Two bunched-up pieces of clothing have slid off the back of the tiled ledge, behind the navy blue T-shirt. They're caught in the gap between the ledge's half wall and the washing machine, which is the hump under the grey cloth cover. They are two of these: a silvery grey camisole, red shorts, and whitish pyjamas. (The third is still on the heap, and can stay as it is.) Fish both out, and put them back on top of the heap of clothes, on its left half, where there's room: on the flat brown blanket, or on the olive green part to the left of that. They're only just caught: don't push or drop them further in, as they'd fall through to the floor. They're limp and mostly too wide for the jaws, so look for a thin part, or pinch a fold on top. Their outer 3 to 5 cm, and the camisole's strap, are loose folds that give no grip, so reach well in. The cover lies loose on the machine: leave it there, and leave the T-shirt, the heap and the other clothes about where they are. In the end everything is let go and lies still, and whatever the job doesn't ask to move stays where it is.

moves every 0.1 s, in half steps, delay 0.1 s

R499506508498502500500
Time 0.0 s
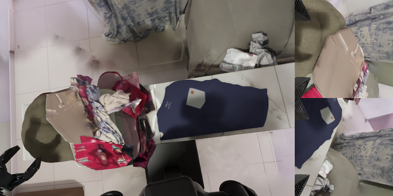C580 R629674260451559564581503559103e627672154 L358673227529559575593501463103e383684133

R497510518
R492524539496506497500
R489536557492512497500
R482546574490514496500
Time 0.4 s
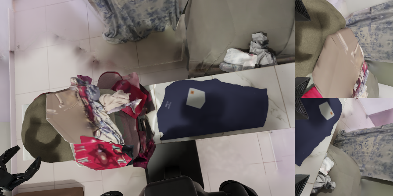C580 R629677266455561565584503555103e628672157 L358673227529559575593501463103e383684133

R481552586489514494500
R478556590489514494500
R478556592489516494500
R482556590488516496500
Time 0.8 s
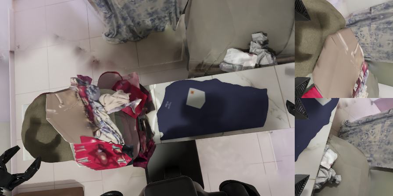C580 R626688283466568566590503543103e632671170 L358673227529559575593501463103e383684133

R482554590488516496500
R484556591489516494500
R484554591489516494500
R486556591489518494500
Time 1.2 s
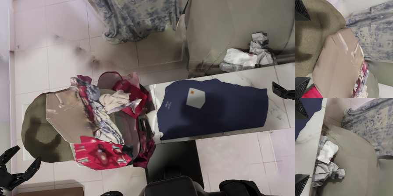C580 R623700303477574564595503531103e633666186 L358673227529559575593501463103e383684133

R488558591487518494500
R489564585487516494500
R493572582487518494500
R495584572486518496500
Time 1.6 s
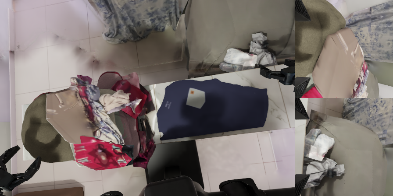C580 R619710322487578561598502518103e630656204 L358673227529559575593501463103e383684133

R496590566487516494500
R499598559484516496500
R497600556486516496500
R502590549488516496500
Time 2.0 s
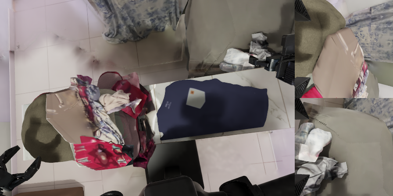C580 R617727337496583556600501506103e621651223 L358673227529559575593501463103e383684133

R500580538488512496500
R502554525492508497500
R500536514496504499500
R503516507
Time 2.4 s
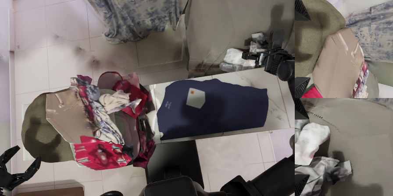C580 R617740345501586551600500498103e611654236 L358673227529559575593501463103e383684133

R500506502
hold
hold
R504514503498496502495
R505526505498490502495
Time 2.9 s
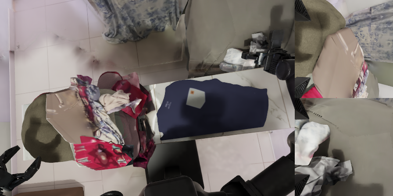C580 R617741345500586550600501498103e610655237 L358673227529559575593501463103e383684133

R512540504498486502489
R514548504497484506491
R516550502495488503489
R516550502496490499492
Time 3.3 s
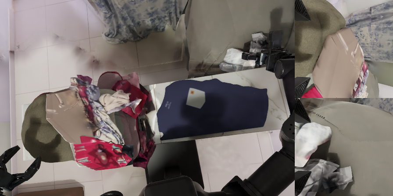C580 R618748347491587549599505509092e605659242 L358673227529559575593501463103e383684133

R508542503498494500494
R504536499
R498528498498500498495
R494524499
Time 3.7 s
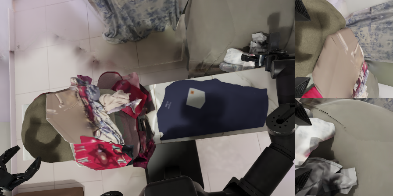C580 R619756347489587547599505513085e599666245 L358673227529559575593501463103e383684133

R492520499500500500492
R492520497500500500493
R492516497500500500492
R494514497500500500495
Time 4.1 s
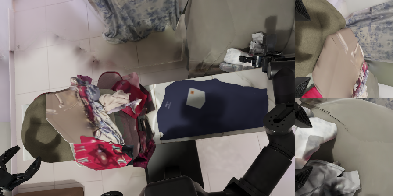C580 R617759347490587547599505513077e598668246 L358673227529559575593501463103e383684133

R498506498
R500502498
hold
hold
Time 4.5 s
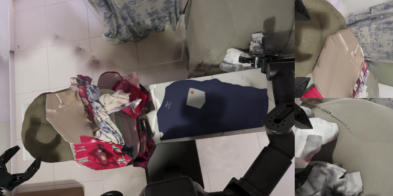C580 R617761347490587547599505513074e599668245 L358673227529559575593501463103e383684133

hold
R496504501500500500492
R494508501500500502492
R490512498500500502487
R492514499500500500491
R490512496500500500489
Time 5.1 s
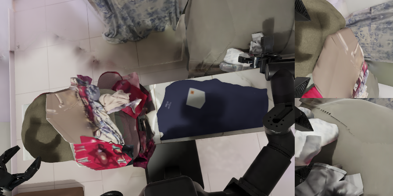C580 R616762347489587548599505513063e598669245 L358673227529559575593501463103e383684133

R490510496500500500493
R494504497500500500495
hold
hold
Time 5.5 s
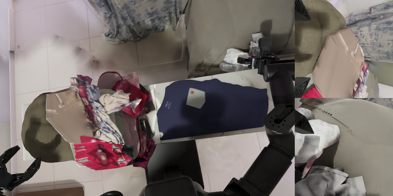C580 R614764346489587547599505513054e599669245 L358673227529559575593501463103e383684133

hold
hold
hold
hold
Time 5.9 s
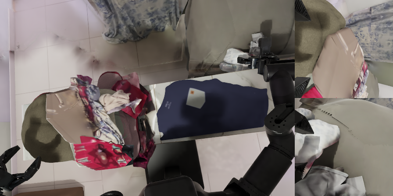C580 R614764346489587548599505513054e599669245 L358673227529559575593501463103e383684133

hold
hold
R502504502500500500495
R506508503
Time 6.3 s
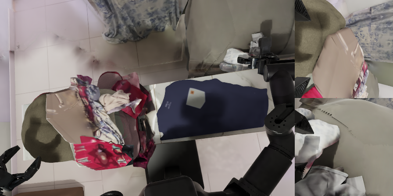C580 R614764347489587548599505513053e599669245 L358673227529559575593501463103e383684133

R502508500500500500492
R503508496500500500494
R501506496500500500490
R501506496500500500492
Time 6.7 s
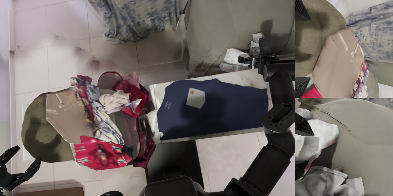C580 R614764347489587548599506513046e599670245 L358673227529559575593501463103e383684133

R499504496500500498490
R499502496498500498493
R499500496498500500490
R501500496500500500492
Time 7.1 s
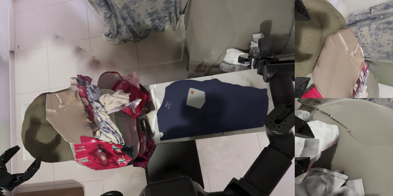C580 R614764347489587548599506513036e600669244 L358673227529559575593501463103e383684133

R501498496500500500490
R501498496500500498492
R500498498498500498490
R500498498498500500493
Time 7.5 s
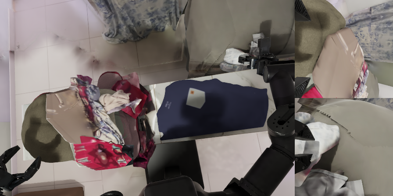C580 R613764346489587548599506513026e601668244 L358673227529559575593501463103e383684133

R502498498500500498488
R503498496500500498491
R501498496500500500488
R498498498498500500491
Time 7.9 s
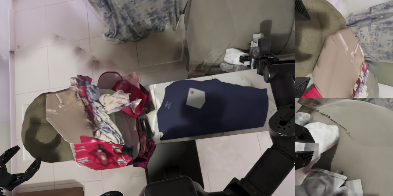C580 R613763346489587549599505513015e602668243 L358673227529559575593501463103e383684133

R498500498498500500486
R498500498498498500489
R498500498500498500490
R500500498500500500490
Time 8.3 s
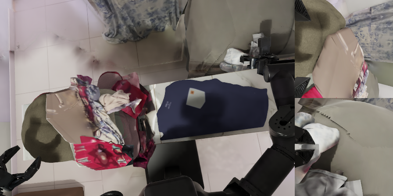C580 R613762346489587548599506513010e602667244 L358673227529559575593501463103e383684133

R500500498500500500491
hold
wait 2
R500496500
R498492502
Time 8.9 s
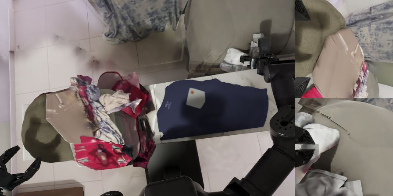C580 R612762346489587548599506513009e602667243 L358673227529559575593501463103e383684133

R495482505
R493472507
R492466511
R490466513
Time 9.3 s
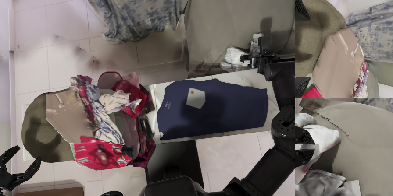C580 R612759346489587547599505513009e602665243 L358673227529559575593501463103e383684133

R490466513
R490466513
R492472511
R493480509
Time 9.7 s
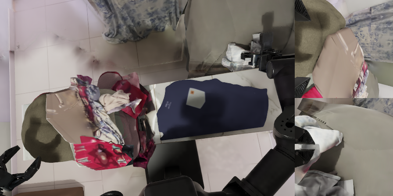C580 R610753348489587547599505513010e602662244 L358673227529559575593501463103e383684133

R495490505
R497496504
R497498504
R497498504
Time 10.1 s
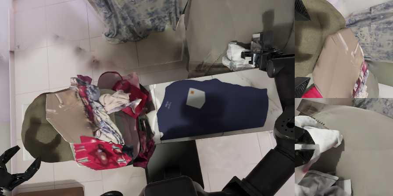C580 R610751348489587548599505513010e602661244 L358673227529559575593501463103e383684133

R497498504
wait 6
R498490500
R496482501
R489458504
R483440507502500498491
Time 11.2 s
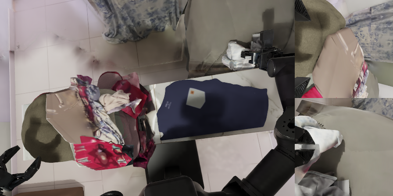C580 R609749349489587548599505513010e602660243 L358673227529559575593501463103e383684133

R476422510506500499491
R474418510
R469414507506498501491
R463410504510498502491
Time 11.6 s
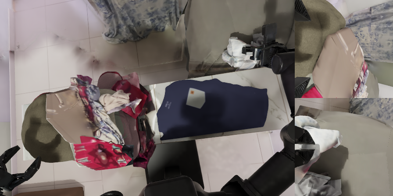C580 R605735350490586550599504513010e605653241 L358673227529559575593501463103e383684133

R454404497511496506491
R449400492513494506491
R441396489515492508491
R440396485515490508491
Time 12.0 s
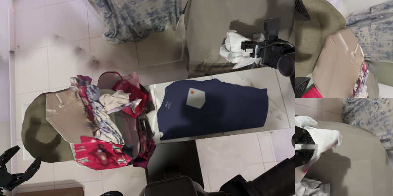C580 R596716349486582556599505516010e611647235 L358673227529559575593501463103e383684133

R442396485515492508491
R439396487515492508491
R436402482513490508491
R435406478513490508491
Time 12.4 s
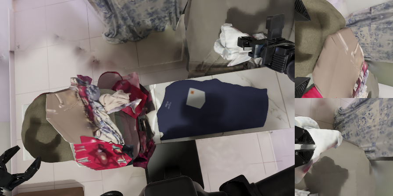C580 R584696346478575562597509522010e616643228 L358673227529559575593501463103e383684133

R428416469511486510491
R421426461510482512491
R418432457508480513491
R416436455508480515491
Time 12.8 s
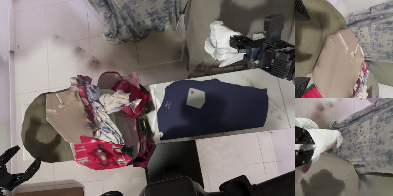C580 R568681339466569564593515533010e619642224 L358673227529559575593501463103e383684133

R414436452508480515491
R416438453508480513491
R414436454508480513491
R414436452508480515491
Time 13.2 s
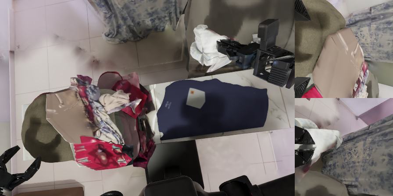C580 R550668329450561561585522547010e620641221 L358673227529559575593501463103e383684133

R414436452508480515491
R416436453508480513491
R415440450508480513491
R411442450506480515491
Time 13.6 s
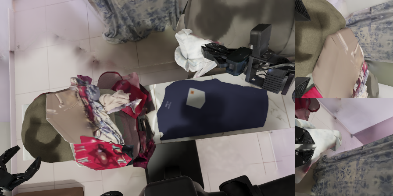C580 R533656320436552556575528560010e620640221 L358673227529559575593501463103e383684133

R409454447501482516491
R407460445501482516491
R408472443498482516491
R404476441495482517491
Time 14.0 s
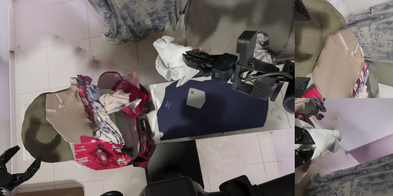C580 R514646309423542548563536569010e619639223 L358673227529559575593501463103e383684133

R404478441495482517491
R406480441495482517491
R406478441497482518491
R404478439495482517491
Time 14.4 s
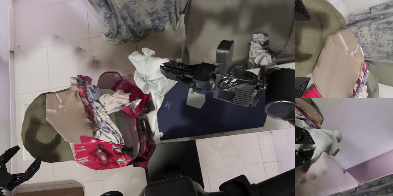C580 R494640297413532536548546575010e616638226 L358673227529559575593501463103e383684133

R405478437495480517491
R404480439495480517491
R404480441495482517491
R404480439495482517491
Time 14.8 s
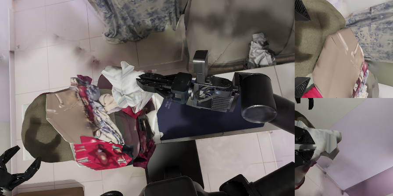C580 R477635287406522525533553578010e611637232 L358673227529559575593501463103e383684133

R404482439494482515491
R402486442494484511491
R397494449497488508491
R396502453495490503491
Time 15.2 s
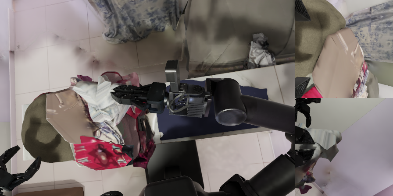C580 R455630275401511513517558579010e599636241 L358673227529559575593501463103e383684133

R395508457496490501491
R395504461496492501491
R394506463496494499491
R393504461496492499491
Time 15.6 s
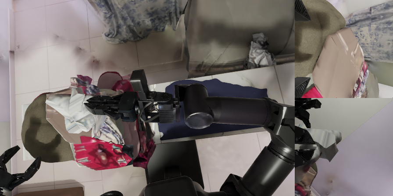C580 R433631266401510507512561578010e582634249 L358673227529559575593501463103e383684133

R393504461496492499491
R394504463496494501491
R400510464496494499491
R406518467496494497491
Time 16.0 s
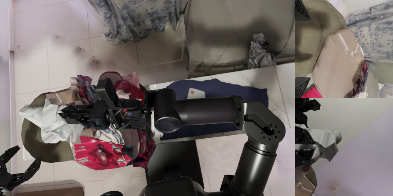C580 R411632259401510502508563577010e562633252 L358673227529559575593501463103e383684133

R423530476
R438542480499498496491
R463536490
R479522495499500496491
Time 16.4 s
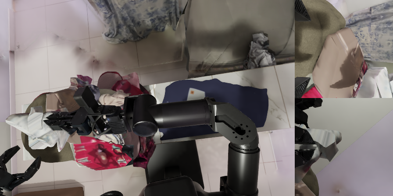C580 R396638254401512499507564577010e547634252 L358673227529559575593501463103e383684133

R492510501
R498504500
hold
hold
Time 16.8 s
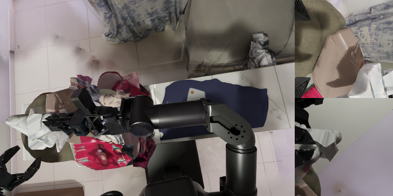C580 R394640253401514499508564576010e545635252 L358673227529559575593501463103e383684133

R501518506
R501534508501502496491
R500558512501502494491
R500572512501502492491
R500580514499502492491
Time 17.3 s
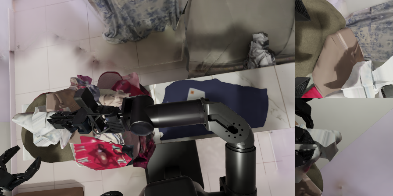C580 R394648255401516501511563577010e544637253 L358673227529559575593501463103e383684133

R500576512499502492491
R501562508499500494491
R501552504499500494491
R501546504
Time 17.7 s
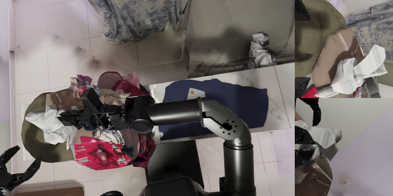C580 R394661258402521501514562577010e544642254 L358673227529559575593501463103e383684133

R501548504499500494491e497528506
R502546500499500494491
R501532504
R502522502
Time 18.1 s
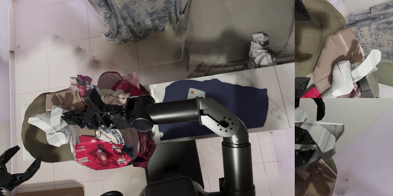C580 R394667258403523502516562577009e543645255 L358673227529559575593501463103e383684133

R502516500
R502512500
R502512500
R502510500
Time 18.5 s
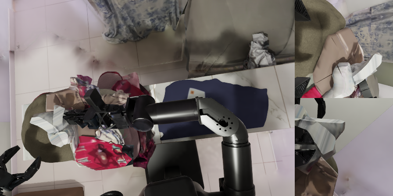C580 R394668258403523502516562577009e543646255 L358673227529559575593501463103e383684133

R502506500
R502504500
hold
hold
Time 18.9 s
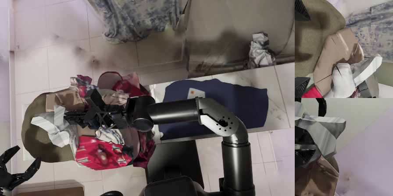C580 R394669258403523502516562577009e543646255 L358673227529559575593501463103e383684133

hold
hold
hold
hold
R498498498500500500514
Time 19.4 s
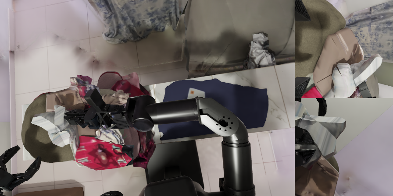C580 R394669258403524502516562577009e543646255 L358673227529559575593501463103e383684133

R499498496500500500507
R499492492500498500514
R498486488500498500509
R496482487500500502519
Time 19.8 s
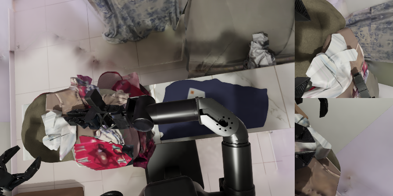C580 R395670258403525502518562577020e543646255 L358673227529559575593501463103e383684133

R496480485499500504515e500506502
R511472492499498504514
R529464498500498502508
R553444512506500503511
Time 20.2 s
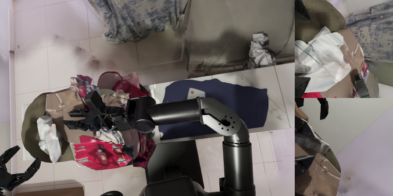C580 R396669257403525502517562577037e544646255 L358673227529559575593501463103e383684133

R571428515512500504508
R579422526517500507510
R577422526521500507506e580474494
R558440519517500505506
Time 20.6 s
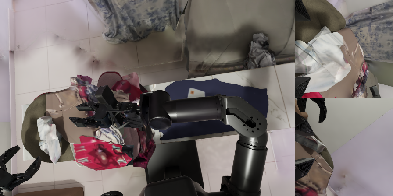C580 R411657262403524504517555582049e559640255 L358673227529559575593501463103e383684133

R541452512512500504500
R518470501506498503500
R503480496
R497488493
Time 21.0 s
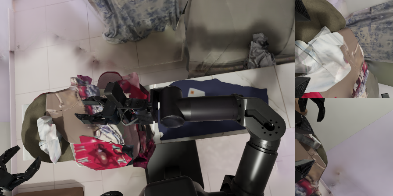C580 R419651265403522507517549585054e567638254 L358673227529559575593501463103e383684133

R497488493
R497488493
R499492496
R498494498
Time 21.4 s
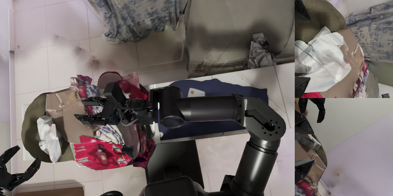C580 R418650264403522506516549586054e567638254 L358673227529559575593501463103e383684133

hold
hold
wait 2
R511498506502502500500
R521498509
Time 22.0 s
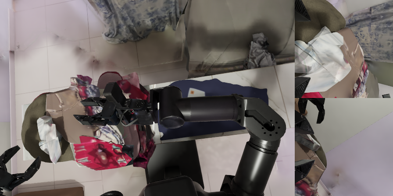C580 R419649264402521506516549586054e568637254 L358673227529559575593501463103e383684133

R547494522507506497500
R567492527509508495500
R589486538513510496500
R601486542515510496500
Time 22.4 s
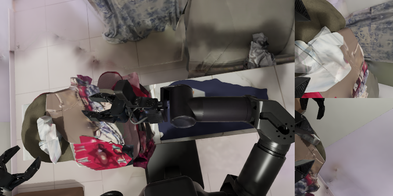C580 R429648269403522511520544587054e577636251 L358673227529559575593501463103e383684133

R606486547513512496500
R606488545513512496500
R606490545513512494506
R606496545511512492506
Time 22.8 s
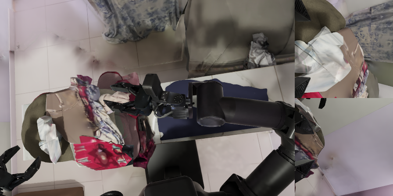C580 R448645277405523520527536589054e593636245 L358673227529559575593501463103e383684133

R604506547507514491506
R604516549504516488500
R602526546502518486500
R602526546502520484500
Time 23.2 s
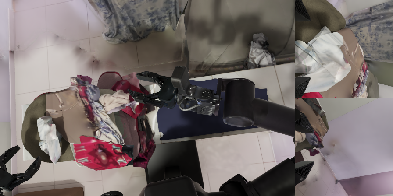C580 R472646288410529532540528587060e608637234 L358673227529559575593501463103e383684133

R602532548502520484500
R602530548502518484500
R604532549500518484505
R603528551500520486505
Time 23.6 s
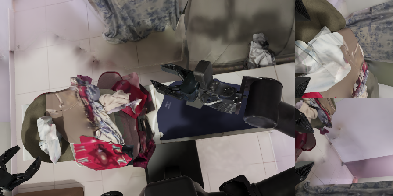C580 R493653297419539544554521582061e616639226 L358673227529559575593501463103e383684133

R605530551500520486505
R603530551500520484500
R604530549500520484500
R604530547500520486500
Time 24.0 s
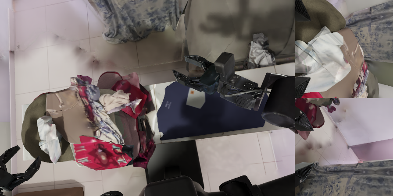C580 R514659307431547555567513573066e621642220 L358673227529559575593501463103e383684133

R604536545498520488500
R603542542496522487500
R602548536491524491507
R601552530491524493507
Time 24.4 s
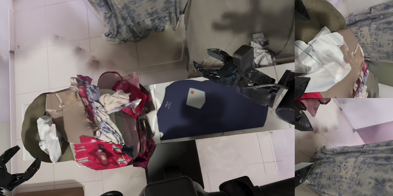C580 R535666316444554563578508562067e624644216 L358673227529559575593501463103e383684133

R603558528491524493508
R601564528489524492505
R601564528487526492505
R601562526489526492500
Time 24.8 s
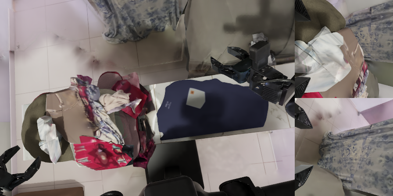C580 R556677322459561568588507547075e626648213 L358673227529559575593501463103e383684133

R599562526489524494505
R602564524487524494500
R601564526489526492506
R601564526489526492500
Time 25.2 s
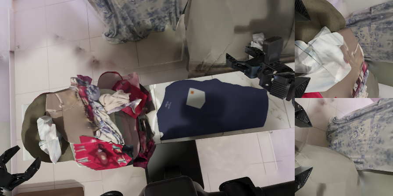C580 R576688328474567569595506530080e627650212 L358673227529559575593501463103e383684133

R602564524487524494506
R602564524489524492500
R598566523489522492505
R596570523487520492500
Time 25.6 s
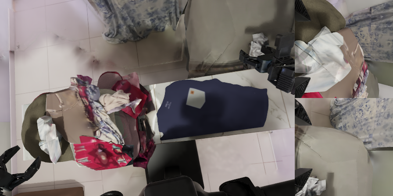C580 R597699334489573568599502513086e626651214 L358673227529559575593501463103e383684133

R592574522490512488500
R586580521490506486500
R582588517490502486500
R580590517490496484500
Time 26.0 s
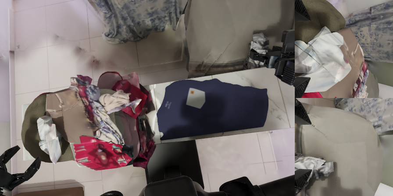C580 R615713340500577564600495506088e624651220 L358673227529559575593501463103e383684133

R579594514490496484505
R578594516490496484505
R571586511490496484505
R564574508492496487500
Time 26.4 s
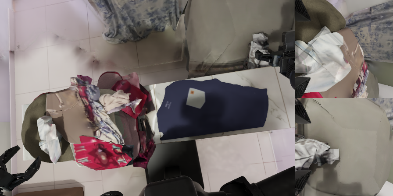C580 R630730344506580560598485511092e619654227 L358673227529559575593501463103e383684133

R544552505493498491500
R531536499495500493500
R512518500
R507510497
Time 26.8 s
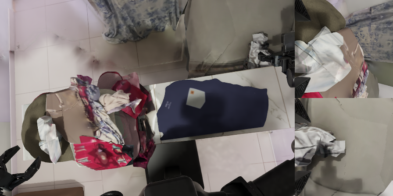C580 R638738346509581558597480513094e615657232 L358673227529559575593501463103e383684133

R503506496
R503504496
R503504496
R503504496
R500504498
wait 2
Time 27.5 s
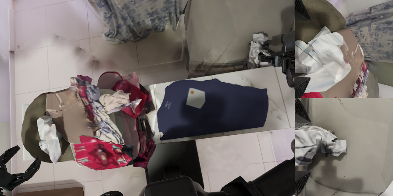C580 R638739346510581557597479513094e615657232 L358673227529559575593501463103e383684133

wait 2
R501518504502502498500
R504534511504504499500
R504550513504504501505
R505556517506506499505
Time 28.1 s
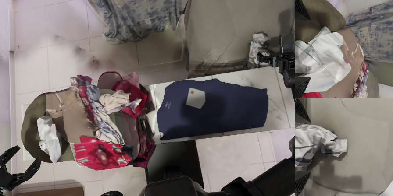C580 R639744347511580559597479511094e614660234 L358673227529559575593501463103e383684133

R508562515506506499507
R506564515504504499505
R506554511
R501544508502502500500
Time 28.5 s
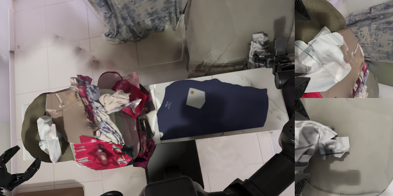C580 R640754351514577562597478507100e610667237 L358673227529559575593501463103e383684133

R503534507
R501534504
R499528506
R499524506
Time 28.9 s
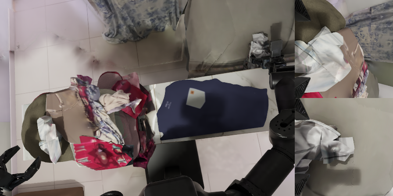C580 R640762352514577562597478506101e604674241 L358673227529559575593501463103e383684133

R500514502500500500492
R498506500500500500492
R498500502500500500485
R496500501500500500489
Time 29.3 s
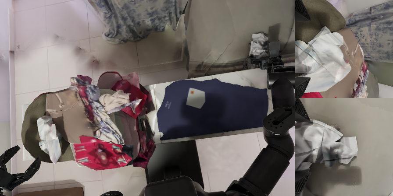C580 R640765352514577562597477506096e601677242 L358673227529559575593501463103e383684133

R494498501500500500484
R494496501502500500486
R492494501502500500480
R492494501500500502480
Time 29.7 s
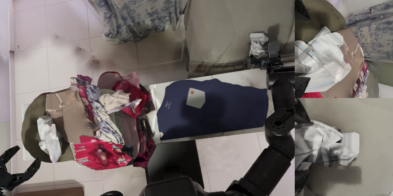C580 R640765352515577562597477505092e602676241 L358673227529559575593501463103e383684133

R492494501500498502474
R494494501502498500475
R496496501502500500475
R498498502
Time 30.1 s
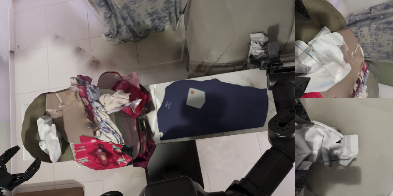C580 R639765352514577562597477506090e604675240 L358673227529559575593501463103e383684133

R498498502
R498498502
R498498502
hold
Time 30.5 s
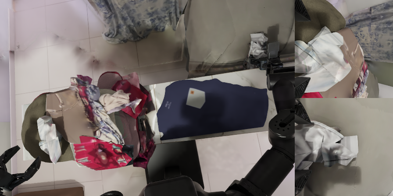C580 R639764352514577562597477506090e604674240 L358673227529559575593501463103e383684133

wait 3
R497494504
R497490504
R495482507
R495474509
R496470512
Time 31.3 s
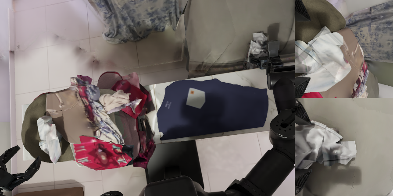C580 R638762352514577562597478506086e605673240 L358673227529559575593501463103e383684133

R496472510500500500460
R497476508500500500460
R493480505498498500460
R489482504498498500460
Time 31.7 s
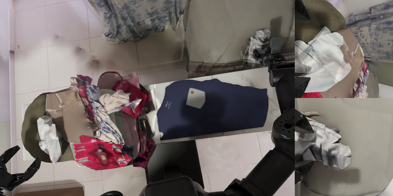C580 R637756355514576563597478505051e605670241 L358673227529559575593501463103e383684133

R489482506498498500460
R489484506500498500463
R495486505500500500464
R504492501500502498464
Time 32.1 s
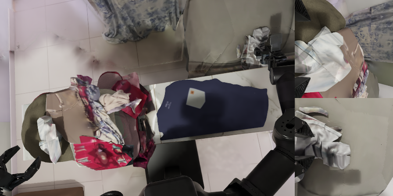C580 R635753356513577562597478506036e605668241 L358673227529559575593501463103e383684133

R506494501
hold
R504498501
R504498501
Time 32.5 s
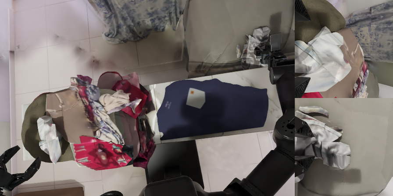C580 R635752356514577562597477505036e605667241 L358673227529559575593501463103e383684133

R504498501
R504498501
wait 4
R498492500
R496482501
R488462502499498504490
R481444503
R477428505503498505490
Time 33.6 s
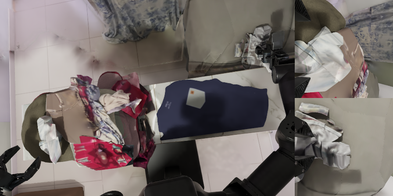C580 R634747356514577562597478506036e607664240 L358673227529559575593501463103e383684133

R475424502
R472422498503498507490
R462420494503498509490
R450414484506498513490
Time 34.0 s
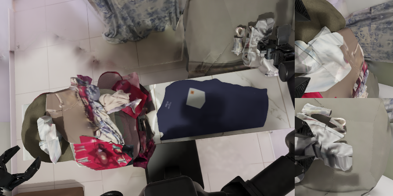C580 R629732356511576564598481506036e611656236 L358673227529559575593501463103e383684133

R437410476507498517490
R432406471509498520490
R428404471509496520490
R428404469509496520490
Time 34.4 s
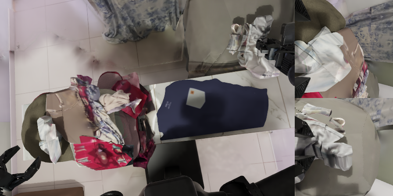C580 R618715350502574567600493505036e619651227 L358673227529559575593501463103e383684133

R428404469509496520490
R424410468509492518490
R420414467510488516490
R412424464508482513490
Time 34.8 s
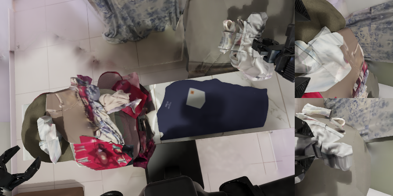C580 R603697343490570570599506509036e624649218 L358673227529559575593501463103e383684133

R407432463508476511490
R403438461511472510490
R401440460511472510490
R401442458509472509490
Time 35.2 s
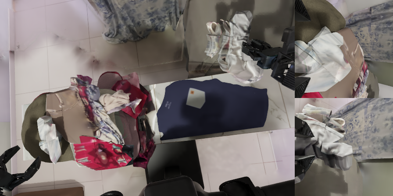C580 R584684335472564571596513526036e626649213 L358673227529559575593501463103e383684133

R401442458509472507490
R403440461509474507490
R401440458509472509490
R401442458509472507490
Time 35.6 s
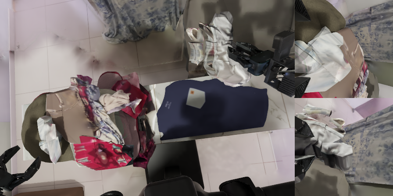C580 R565673327455558568588517544036e627648212 L358673227529559575593501463103e383684133

R401442458509472507490
R399440458511472510490
R403442459511472510490
R402446456509472509490
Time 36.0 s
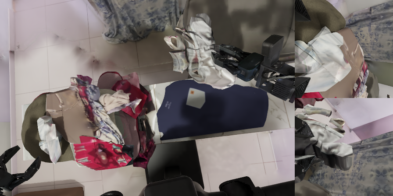C580 R545662319439550561577519561036e626646213 L358673227529559575593501463103e383684133

R400448456507474509490
R398454454504476511490
R396460453504478513490
R396468451504478513490
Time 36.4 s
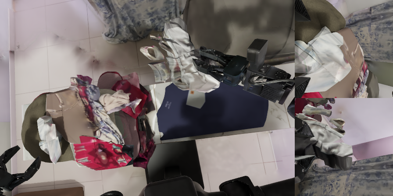C580 R525651310425542551563522574036e624643216 L358673227529559575593501463103e383684133

R394472451502478512490
R395472449502478514490
R395472449502478514490e476500537
R395474449500478512490e471498540
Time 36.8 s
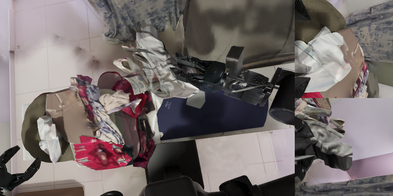C580 R504644301415533541549525583036e620641222 L358673227529559575593501463103e383684133

R395472449500478514490
R395472449502480514490
R395474447502478514490
R395474447502478514490
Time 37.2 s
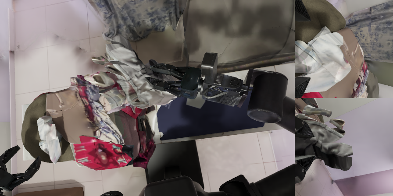C580 R483638292407523528534529589036e613640230 L358673227529559575593501463103e383684133

R397472448500478514490
R395474447500480512490
R394476451500482512490
R394486455499484508490
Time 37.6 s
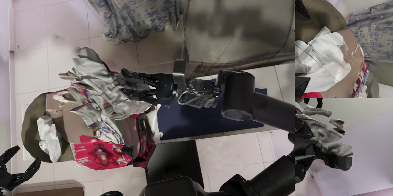C580 R464633283402514517520530593036e604638238 L358673227529559575593501463103e383684133

R391496459499488506490
R389498460499492504490
R389504458498492502490
R391502459498492502490
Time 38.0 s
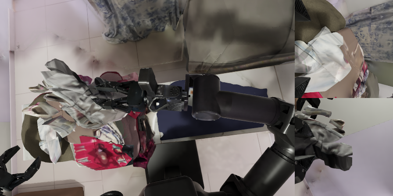C580 R439631274401509509511531594036e586636248 L358673227529559575593501463103e383684133

R391502461497492504490
R389502460497492504490
R388506462498494502490
R392510463498494500490
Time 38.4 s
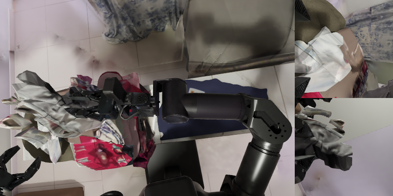C580 R417631267400507504506533594036e566635253 L358673227529559575593501463103e383684133

R398512464498494500490
R416522471498496498490
R429532475
R456530485498498498490
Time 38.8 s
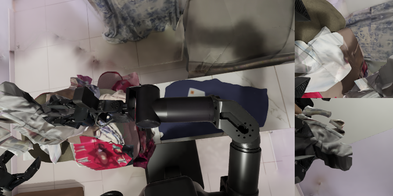C580 R398634261400508501504533594036e548635253 L358673227529559575593501463103e383684133

R475524490499498496490
R490508496
R495502495
hold
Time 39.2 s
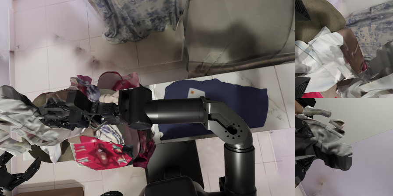C580 R393638260401510501504534594036e543636252 L358673227529559575593501463103e383684133

hold
R499500496
R499500496
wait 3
R501496496512498502490
R501496494524496502490
R502494490540492502490
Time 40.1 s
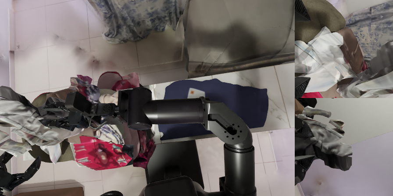C580 R393637259400510500503528596036e543635252 L358673227529559575593501463103e383684133

R504492488556490503490
R504492488560490503490
R504496488561490501490
R504508488559488499490
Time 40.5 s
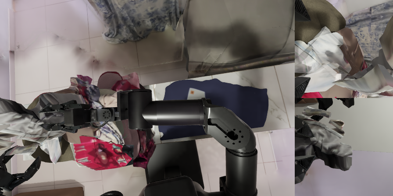C580 R393636256400508496495487599036e543631250 L358673227529559575593501463103e383684133

R502518486559488497490e499490496
R504524490559490497490e498494498
R504522490557488497490
R504524490557488497490
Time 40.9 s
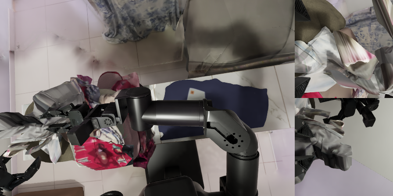C580 R394639253401513491486446583036e543628249 L358673227529559575593501463103e383684133

R504526490555490496490
R505534493539494494490
R505538497526496492490e503508505
R507542495520496489490e505516509
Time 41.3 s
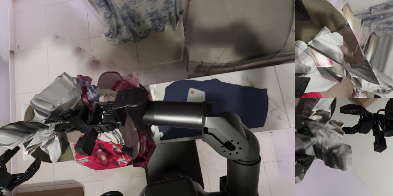C580 R395646251403520490478422558036e542624247 L358673227529559575593501463103e383684133

R507540493513496492490
R507544493514496490490
R509556497514498486490
R508552499512498488490
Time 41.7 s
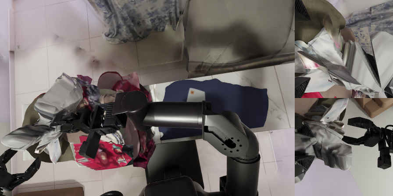C580 R396652249404526489472417547036e542626248 L358673227529559575593501463103e383684133

R508548503508500489490e502518510
R507538505504500490490e502520510
R502512500
hold
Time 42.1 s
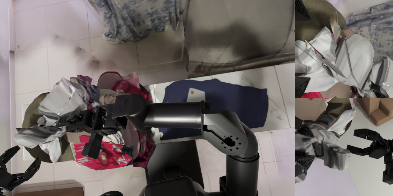C580 R397659249406533490466416543036e542627248 L358673227529559575593501463103e383684133

hold
hold
hold
hold
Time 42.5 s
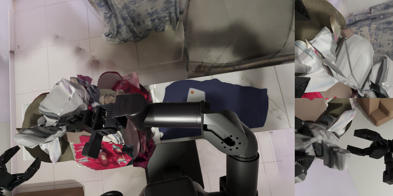C580 R397659249406533490466416543036e542627248 L358673227529559575593501463103e383684133

hold
R500508500
R500512500
R500518498
R502522498
R502522498500500498514e504526513
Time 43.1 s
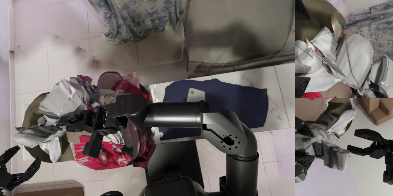C580 R396659249406532490467416543036e542628248 L358673227529559575593501463103e383684133

R502522498e506528513
R504520501496502497510
R504514501
R504508501500500498512
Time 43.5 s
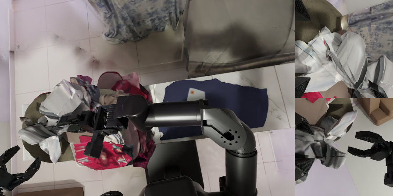C580 R396662249406532490467416543048e543631250 L358673227529559575593501463103e383684133

R504508501500500498512
R506504503500500498521e507516507
R506498501500500500515e509516509
R514488498498500502512
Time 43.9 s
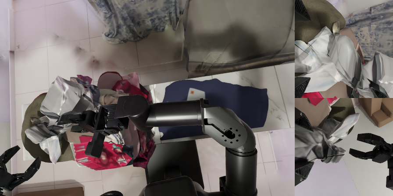C580 R397663249406533491466416542065e544632251 L358673227529559575593501463103e383684133

R524484500500500502505
R540476504500500500507
R548472503500500500505
R558458505502500502506e562494504
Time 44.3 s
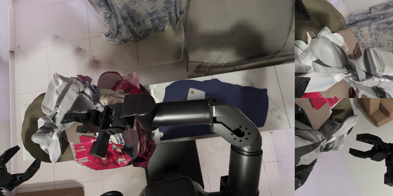C580 R404660250406533491466416543075e550632252 L358673227529559575593501463103e383684133

R566450504e569494501
R574434507
R578426506
R564434504
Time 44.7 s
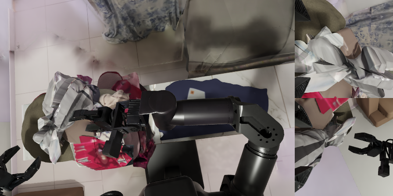C580 R418651252406533491466417544079e563630251 L358673227529559575593501463103e383684133

R548448501
R524472500
R507486497
R501496496
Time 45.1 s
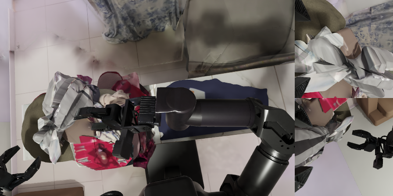C580 R426643253406532491467416543079e572627249 L358673227529559575593501463103e383684133

R501496496
R501496496
R501496496
R500496498
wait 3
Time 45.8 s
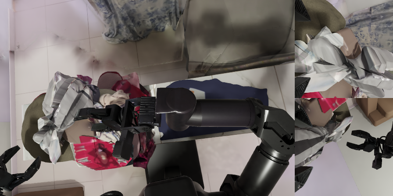C580 R426642252406532491467416543079e572627249 L358673227529559575593501463103e383684133

hold
hold
hold
hold
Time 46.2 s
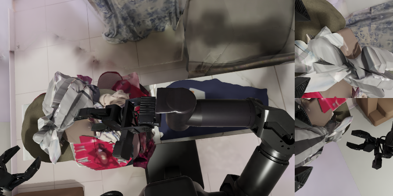C580 R426642252406532491467416543079e572627249 L358673227529559575593501463103e383684133

hold
hold
hold
hold
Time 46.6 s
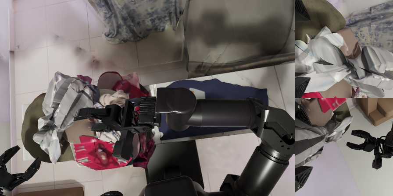C580 R426642252406532491467416543079e572627249 L358673227529559575593501463103e383684133

hold
hold
hold
hold
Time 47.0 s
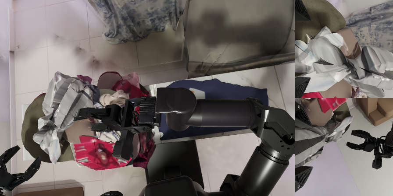C580 R426642252406532491467416543079e572627249 L358673227529559575593501463103e383684133

done
